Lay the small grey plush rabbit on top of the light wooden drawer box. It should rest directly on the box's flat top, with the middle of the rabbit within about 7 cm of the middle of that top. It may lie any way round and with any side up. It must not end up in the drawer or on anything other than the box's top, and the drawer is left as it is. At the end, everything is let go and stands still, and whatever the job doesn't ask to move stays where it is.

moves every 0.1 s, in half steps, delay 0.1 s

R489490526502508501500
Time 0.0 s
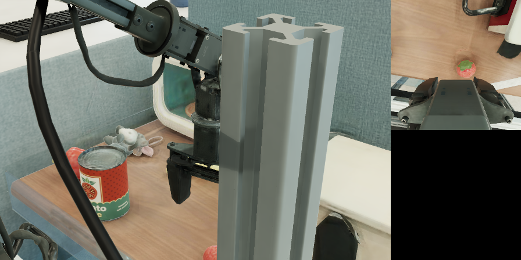C527 R501578358497600494414501550056

R484480552508518500500
R467480588512522499500
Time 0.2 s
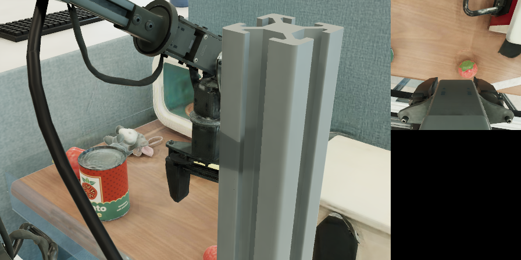C527 R500578360497600495416500554056

R458482609513526501500
R451494620513526503500
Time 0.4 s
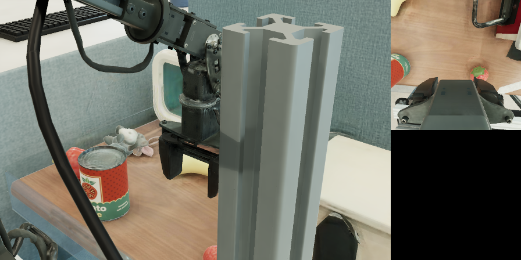C527 R497575369497600500421498562056

R451508620514526504500
R450516618512526505500
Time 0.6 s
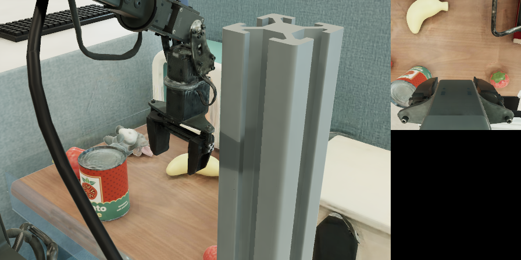C527 R492575379495600504428494569056

R451518620514526504500
R449520622514526506500
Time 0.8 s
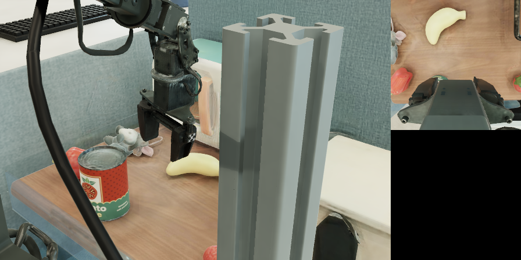C527 R487576390493599508436490576056

R449522620512528507500
R449524620512528507500
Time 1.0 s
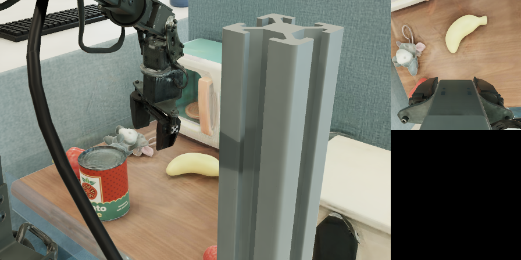C527 R481578404492599514447484583056

R446528619513528509500
R455528600510522507500
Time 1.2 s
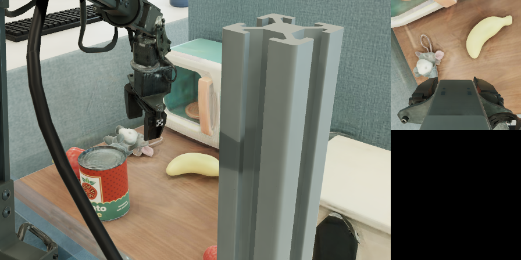C527 R478580412491598517453481586056

R463526581510518506500
R481516549507512504500
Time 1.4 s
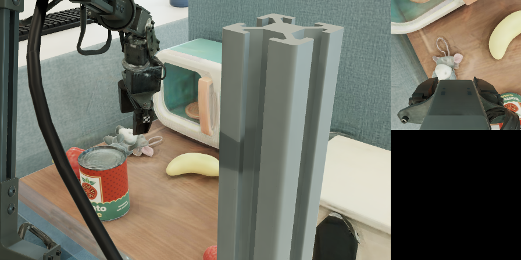C527 R473582421490597521460477589056

R494506523
R501502510
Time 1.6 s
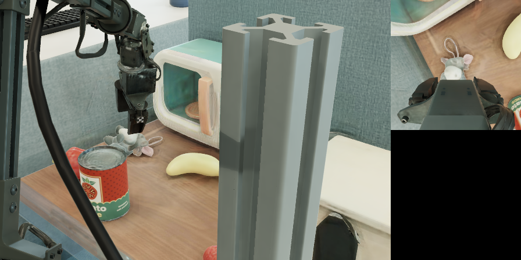C527 R472584424490597522462476589056

R501498512
R501498512
R501498510
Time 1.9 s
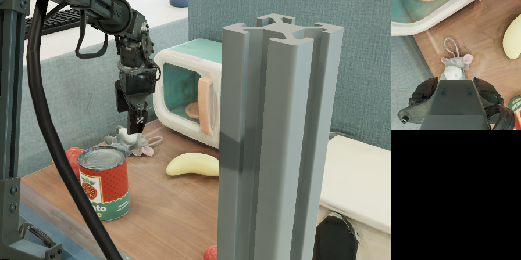C527 R472584424490597522462476589056

R500500506
R499500504
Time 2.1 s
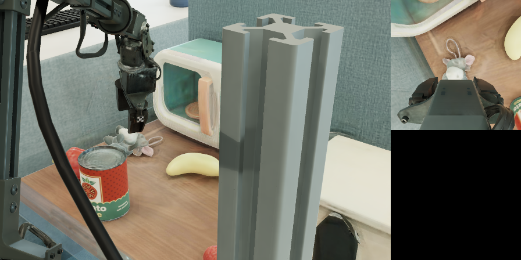C527 R472583425490597523463475589056

hold
hold
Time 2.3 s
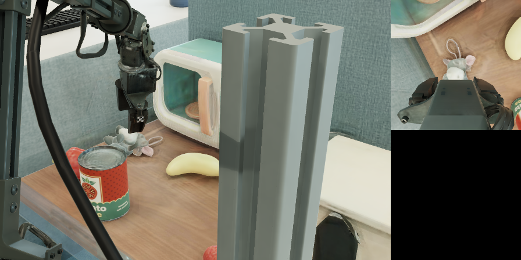C527 R472584425490597523463475589056

hold
R497518505
R494532508
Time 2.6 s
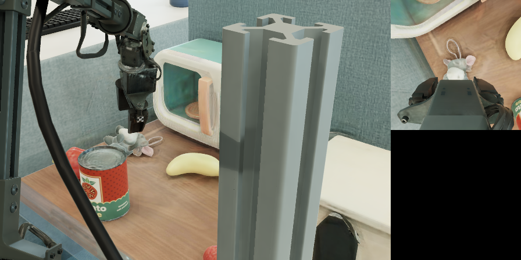C527 R472584425490597524464474589056

R491538507
R491532505
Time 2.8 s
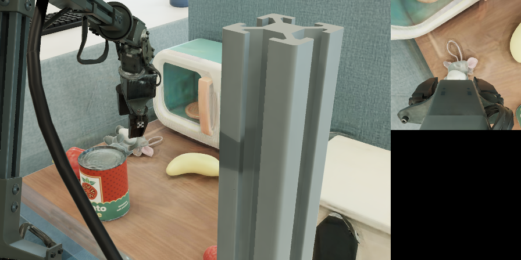C527 R471587426490597524464474589056

R495522504
R495518504
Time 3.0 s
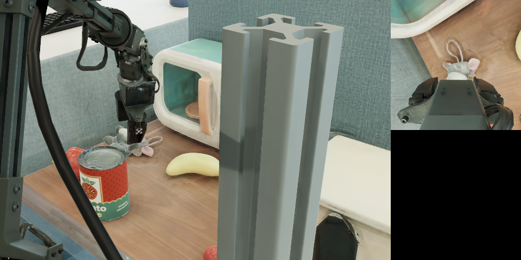C527 R471590427490597524464474589056

R495516504
R497516503
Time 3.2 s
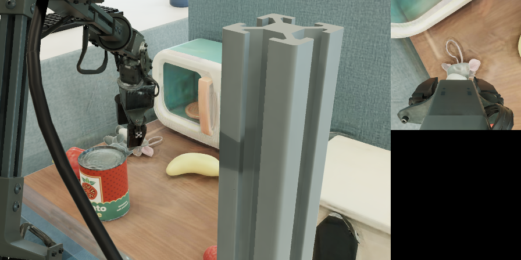C527 R471592427490597524464474590056

R497514503
R497516503
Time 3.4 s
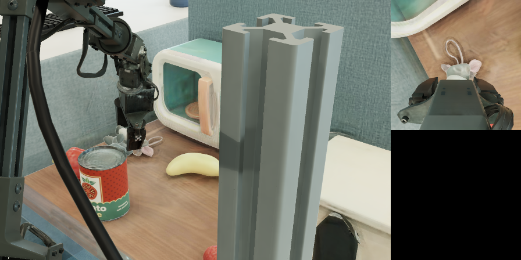C527 R470593428490597524464474590056

R499510502
R498506501498498501460
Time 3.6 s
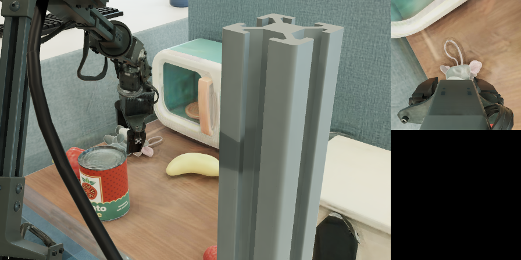C527 R470594428490597524464474590056

R498502501500498500460
R498500501500498500460
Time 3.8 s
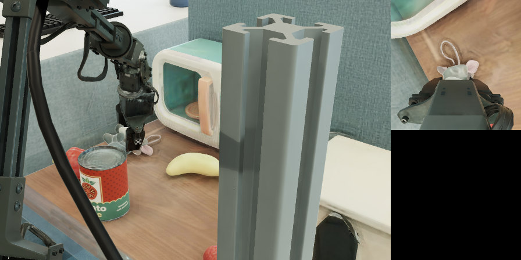C527 R470594428490597524464474590036

R499504498498498499472
R499502496498498499472
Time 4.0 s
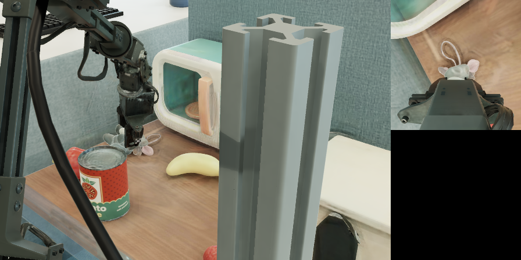C527 R470594429490596524464474590029

R499502498499498498472
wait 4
R515488487
R528476473
R540446458
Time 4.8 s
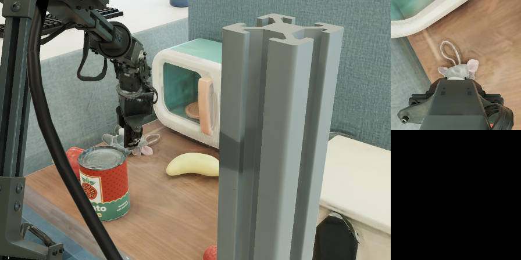C527 R470594428490597524463474589029

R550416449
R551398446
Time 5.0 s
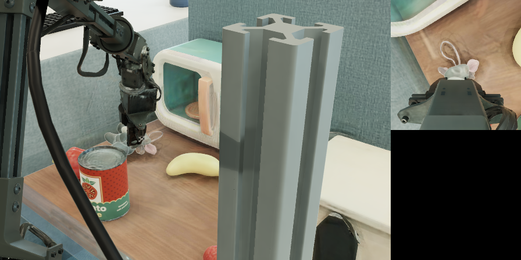C527 R473590424491597524461474589029

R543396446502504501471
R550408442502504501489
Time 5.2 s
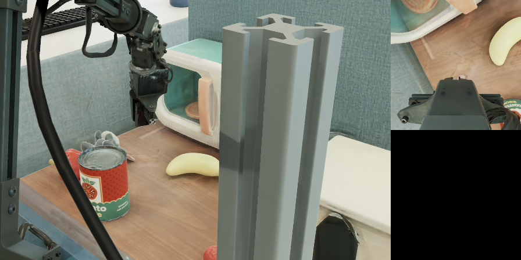C527 R477580419491597524462474589006

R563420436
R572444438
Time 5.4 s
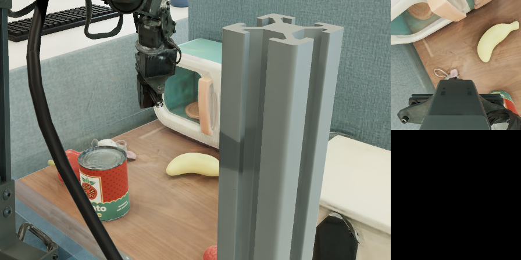C527 R483570413491596525461474588000

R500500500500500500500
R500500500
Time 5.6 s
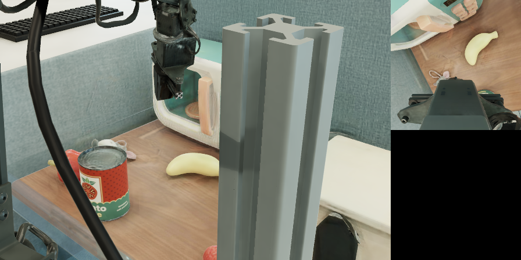C527 R487568410491596525462473588000

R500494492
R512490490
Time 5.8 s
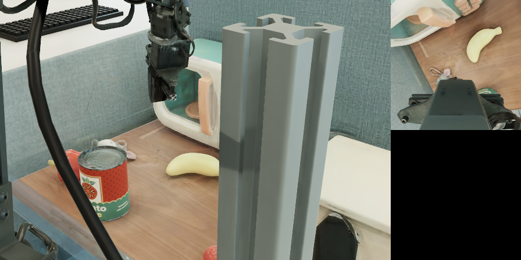C527 R485569411490597524460474588000

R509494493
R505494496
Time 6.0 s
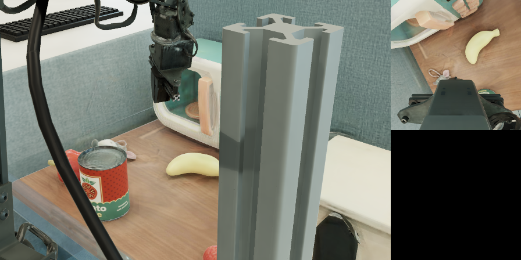C527 R486569410490597524461474588000

R505494496
R492504500499490496540
R479514506496480495540
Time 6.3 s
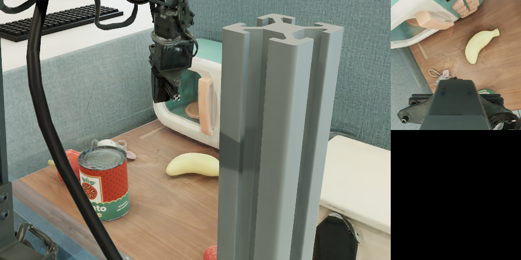C527 R486569410490597524460474588005

R461526515493466491540
R444534522493456490527
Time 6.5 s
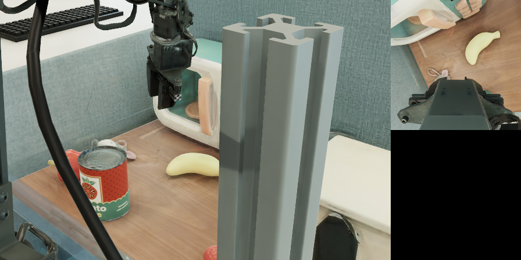C527 R485569411491597523453476585036

R434544525490452493513
R435542527490452493505
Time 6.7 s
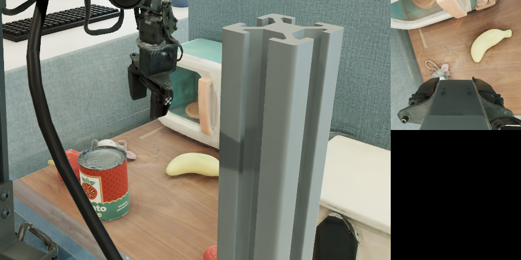C527 R479573412491598518440480578053

R439540528492452492500
R439542528492454494500
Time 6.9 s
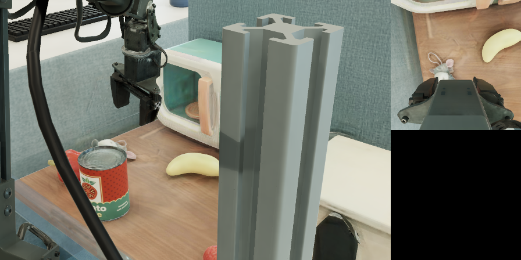C527 R474577414491599514428484568056

R450542520491460496500
R461540515493466496500
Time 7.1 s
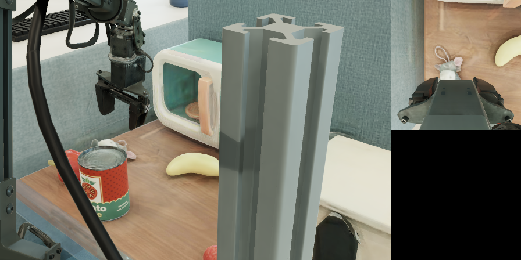C527 R469580417491599510418487556056

R479524508495482497500
R489510505498494499500
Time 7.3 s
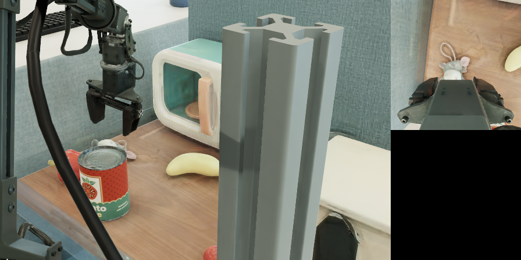C527 R466584418491599507413489549056

R497500503
hold
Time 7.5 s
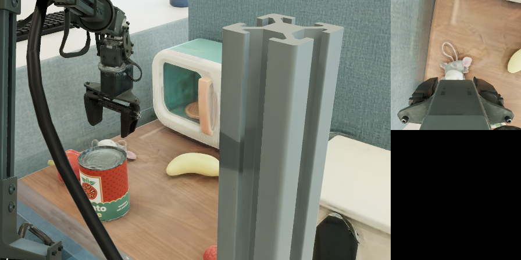C527 R466584418492599506413490548056

R497502503
R497502503
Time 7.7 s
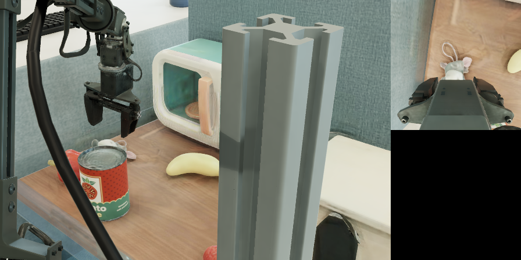C527 R466584418492599507413490548056

R496502501
hold
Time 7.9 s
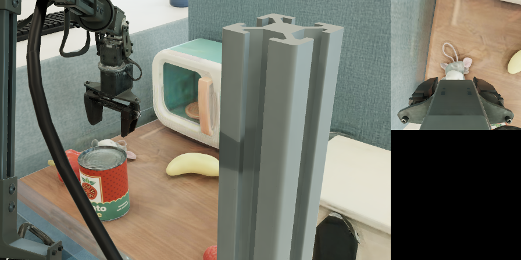C527 R465584418492599506412490547056

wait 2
R493514496500496500500
R488526493498494501500
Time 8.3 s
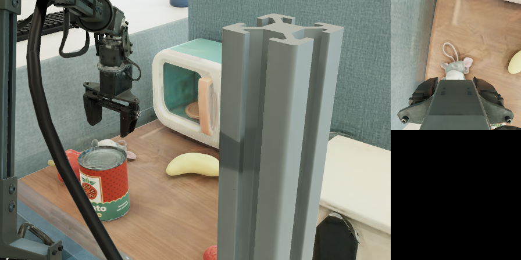C527 R465584418492599506412490547056

R489532497500494500500
R493538496
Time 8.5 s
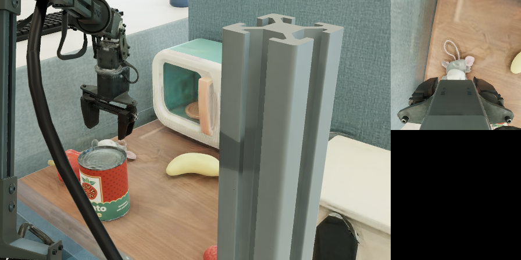C527 R464586418492600505411491545056

R496532499
R498524501
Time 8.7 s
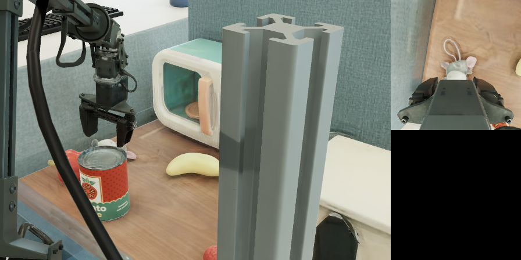C527 R463589418492600504411491545056

R498520501
R499520498
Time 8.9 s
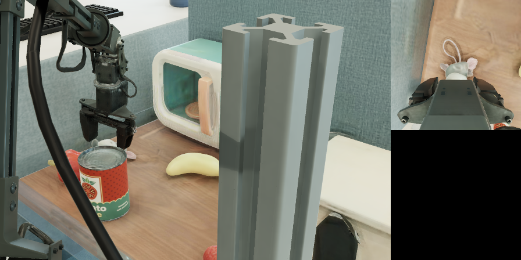C527 R463591418492600504411491545056

R498520499
R498520499
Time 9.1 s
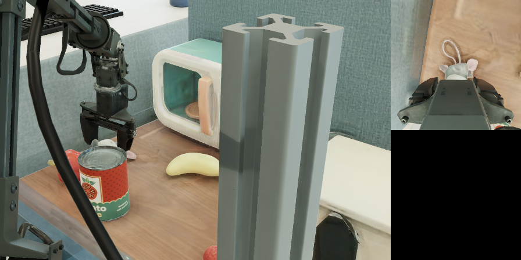C527 R463593418492600504411491545056

R496520499
R498516501
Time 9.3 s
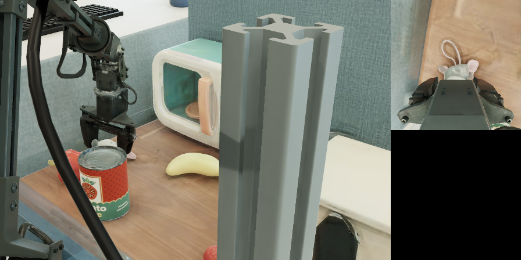C527 R463594418492600504411491545056

R498510499500500500460
R499504498500500500460
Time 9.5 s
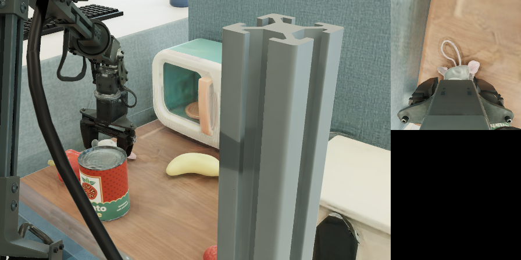C527 R463595418492600504411491544050

R500502500501500502460
R500502500502500501474
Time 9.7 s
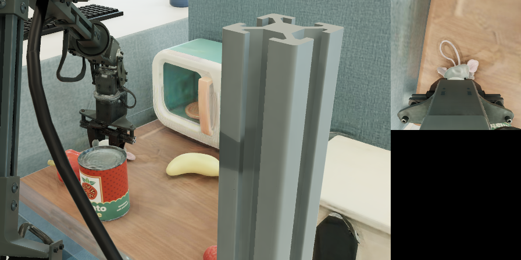C527 R463595418492600504411491544027

R500504500500500500474
R500504500500502500474
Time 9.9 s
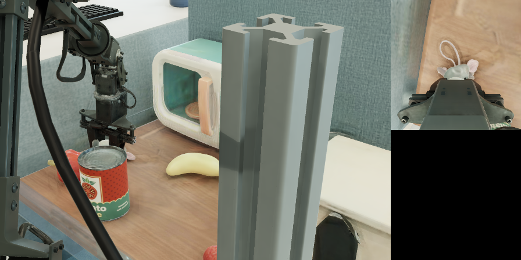C527 R463595418492600504411491544027

hold
hold
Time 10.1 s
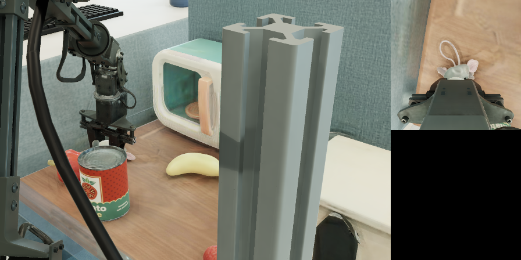C527 R463595418492600504411491544027

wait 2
R507482502
R514462506
R535428500
R552404494
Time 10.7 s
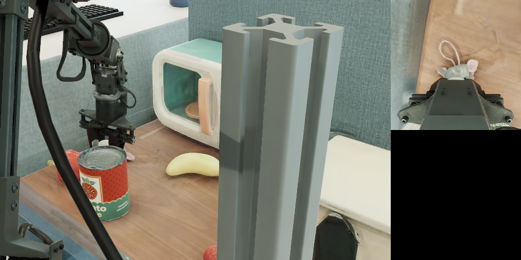C527 R463594417492600502410492543027

R572390482508502500490
R577394470508502500490
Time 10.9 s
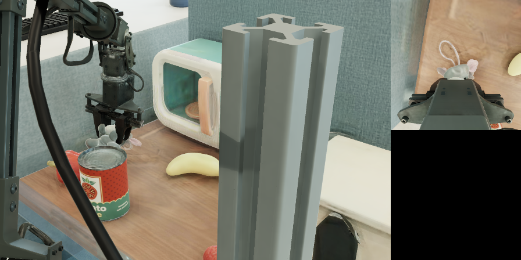C527 R468586416492600502410492543027

R573418463
R567438464
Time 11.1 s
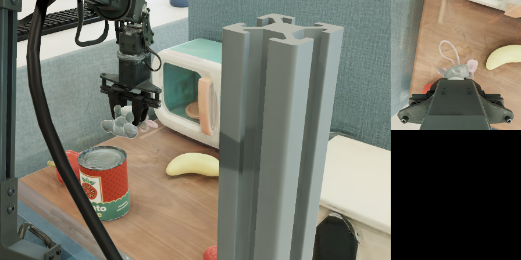C527 R475577413492600503410491542027

R564450463
R541464476
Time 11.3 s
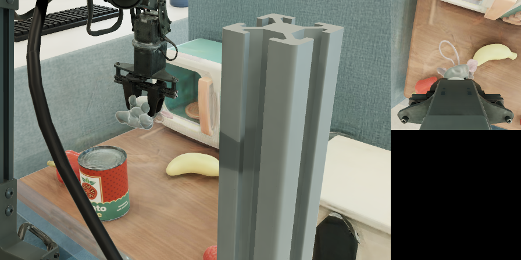C527 R481573410492600504410491542027

R542470473
R553470466
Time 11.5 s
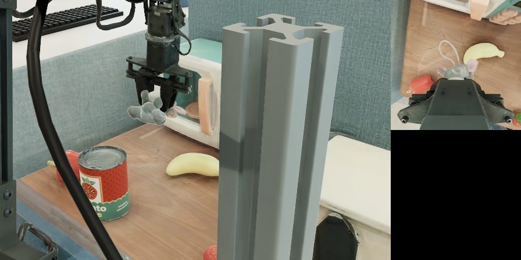C527 R484570408492600504410491542027

R567466458
R548476470
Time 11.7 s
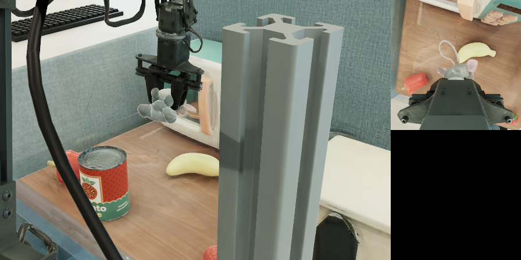C527 R490568405493600505409491541027

R545480469
R554480462
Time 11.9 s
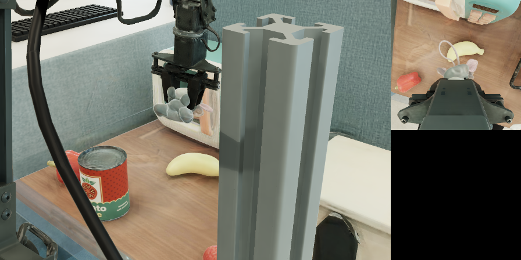C527 R494567403493600505410491542027

R568478454
R545482469
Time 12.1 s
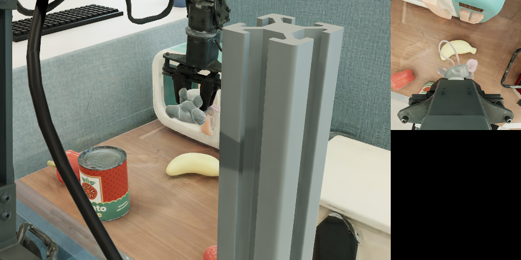C527 R499566399493600504409491541027

R544482471
R554484464
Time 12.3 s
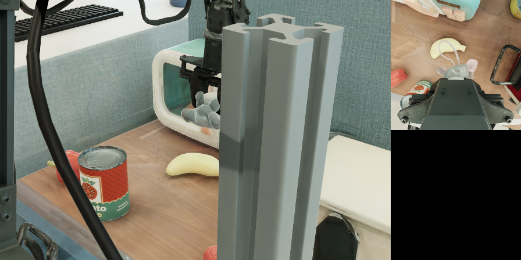C527 R504566396492600504410491542027

R569484456
R550484469
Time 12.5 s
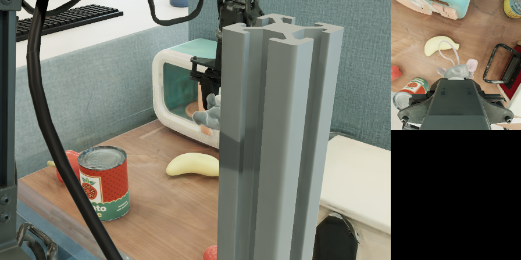C527 R509565393492600504409491542027

R548488470
R556490463
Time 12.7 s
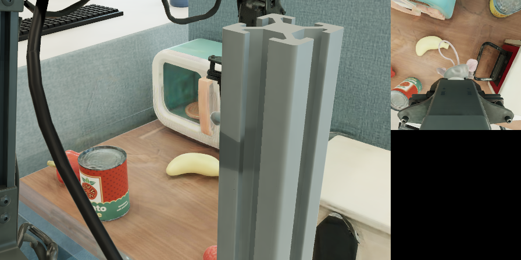C527 R513564390493600505410492542027

R569492456
R547492468
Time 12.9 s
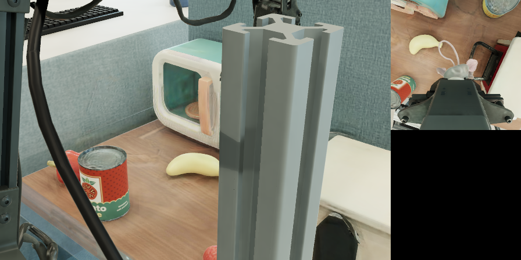C527 R518564387493600505409492542027

R546494470
R557494465
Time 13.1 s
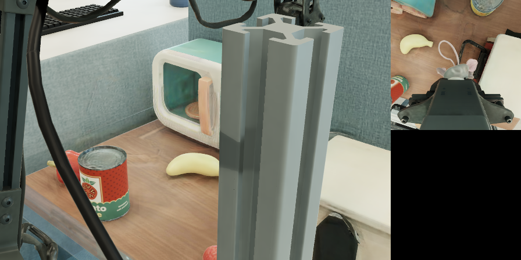C527 R523564384493600505410492542027

R568496454
R547496466
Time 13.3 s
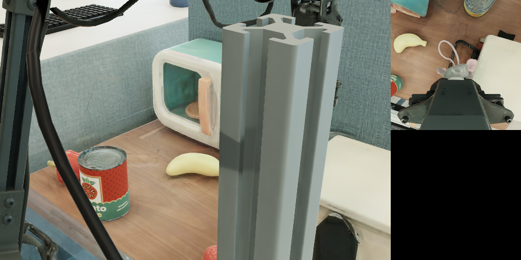C527 R528564381493600505409492542027

R545500469
R547504468
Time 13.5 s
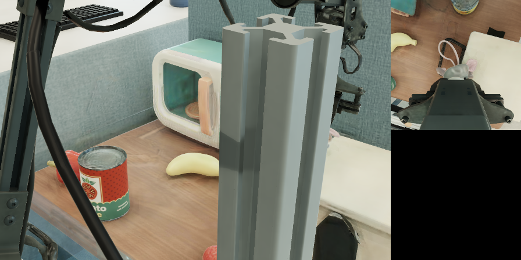C527 R532564378493600505410492543027

R550506463
R543502467
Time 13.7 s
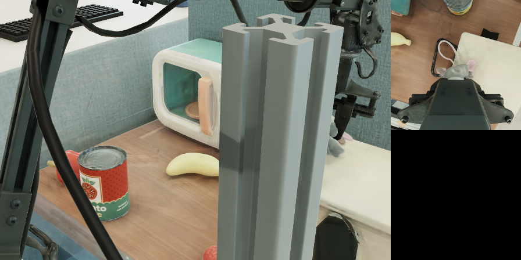C527 R537565376493600505410492542027

R531500477
R522506481
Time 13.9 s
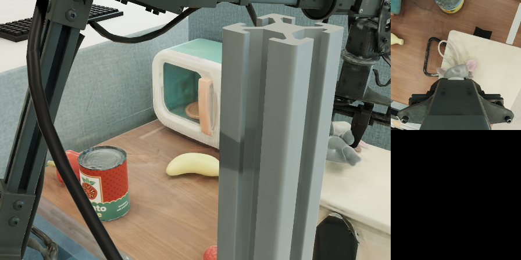C527 R540566374493600505410491543027

R517508485
R515506487
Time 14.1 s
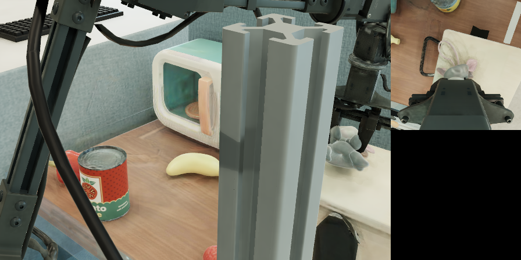C527 R542568373492600505410491543027

R514506490
R515504487
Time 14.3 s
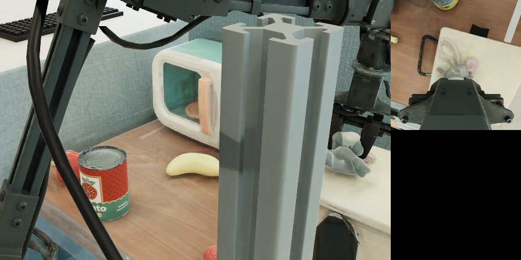C527 R542569372491600505410490543026

R514504490
R516506489
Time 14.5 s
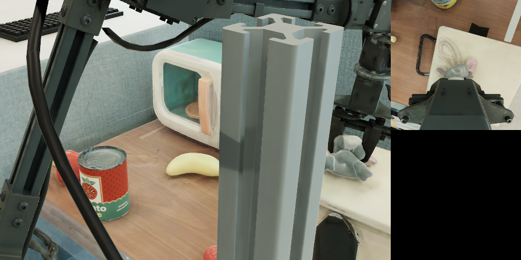C527 R543569371491599504410490543026

R514504490
R510500491
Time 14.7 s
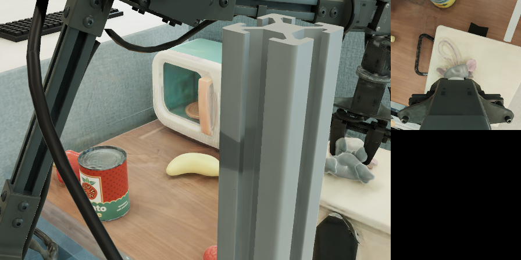C527 R543570371491599504410490542026

R509500493
R509498493
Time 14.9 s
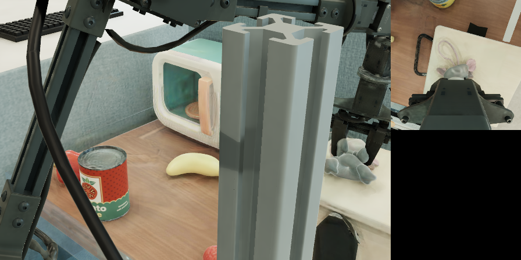C527 R543570371491599504410490542026

R509498493
R507500494
R505500495
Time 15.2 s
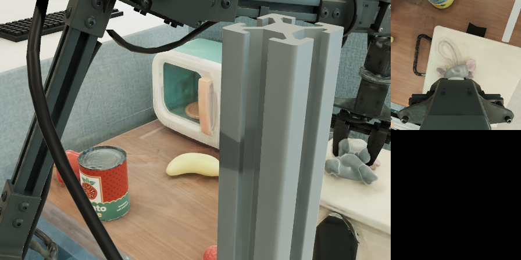C527 R544570371491599505410490543026

R503498497
hold
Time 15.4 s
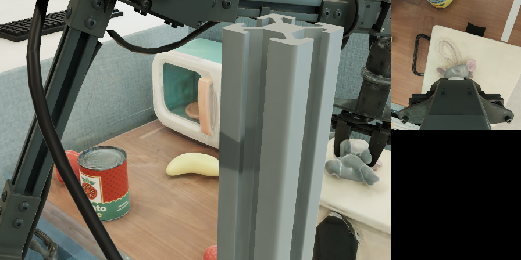C527 R544570370491599505410490543026

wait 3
R500500500498500501531
R499502498498500501531
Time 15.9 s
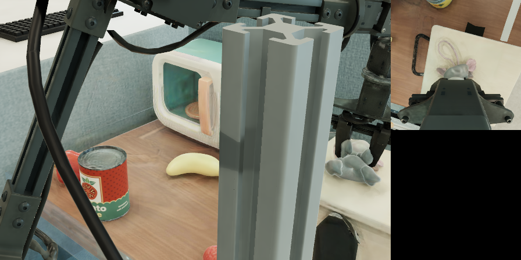C527 R544570370491600505410490543029

R499500498500500500525
R498500501500500500507
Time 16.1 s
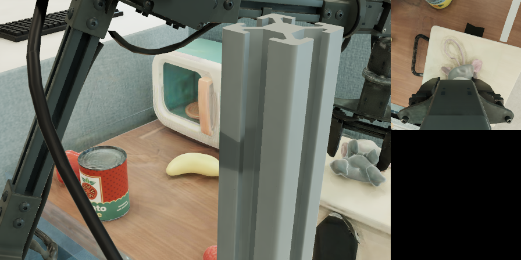C527 R545570370491600505410490543052

hold
hold
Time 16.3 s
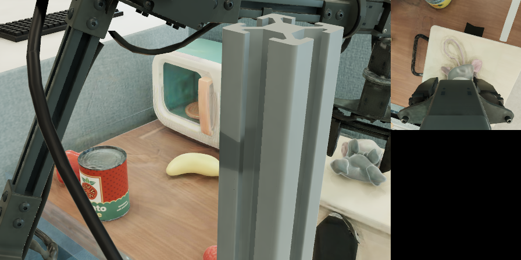C527 R545570370491600505410490543056

hold
R503460497
R506422498
R493410491
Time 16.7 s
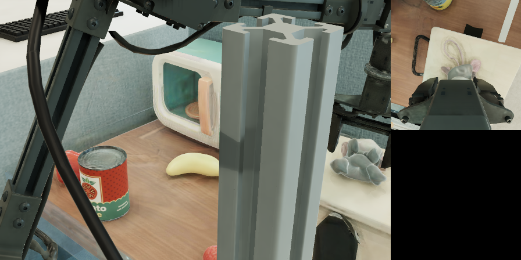C527 R545566371492600505410490543056

R477416484
R482446486
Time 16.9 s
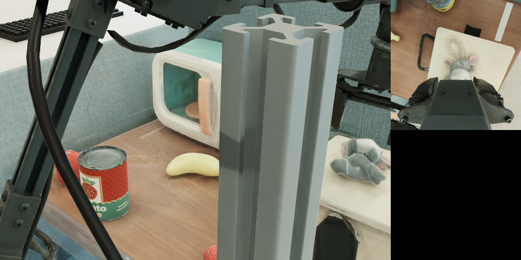C527 R544560370491599504410490542056

R495468495
R496490499
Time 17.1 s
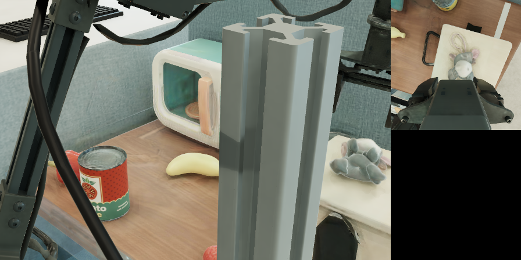C527 R543555369492600505410491542056

R496494499
R497492497
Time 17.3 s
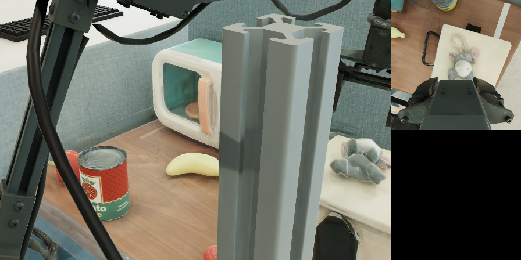C527 R543555369492600505410491542056

R498494499
R498494501
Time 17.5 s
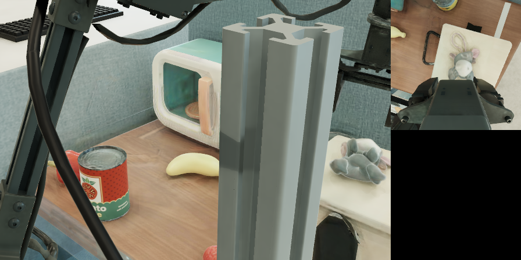C527 R543555369492600505410491542056

R500496500
hold
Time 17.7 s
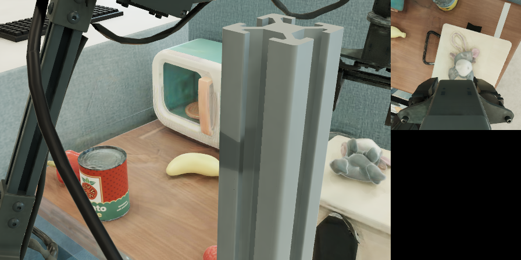C527 R543555368492600505410491542056

hold
hold
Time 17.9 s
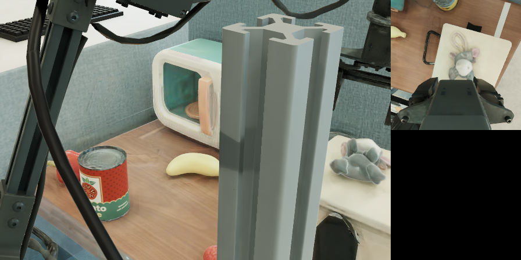C527 R543555368492600505410491542056

hold
hold
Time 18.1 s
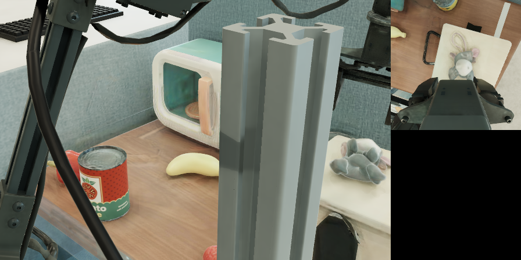C527 R543554368492600505410491542056

hold
hold
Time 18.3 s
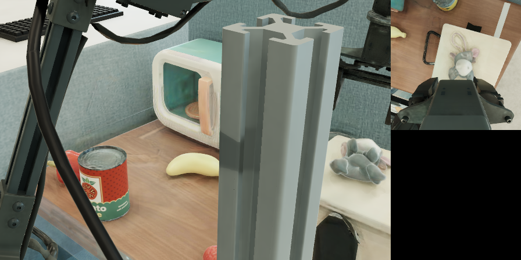C527 R543554368492600505410491542056

hold
hold
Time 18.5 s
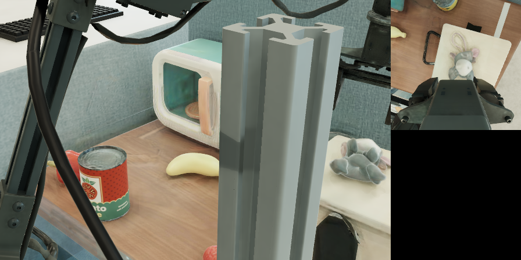C527 R543554368492600505410491542056

hold
hold
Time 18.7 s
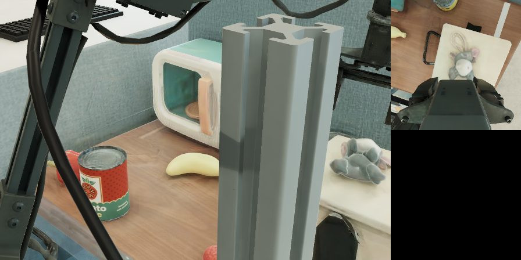C527 R543554368492600505410491542056

hold
hold
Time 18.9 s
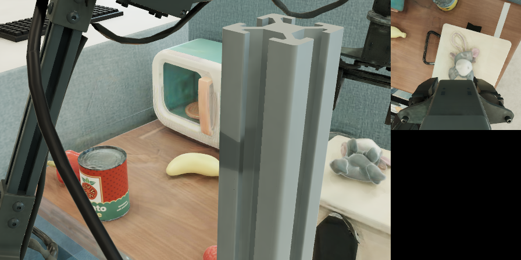C527 R543554368492600505410491542056

done
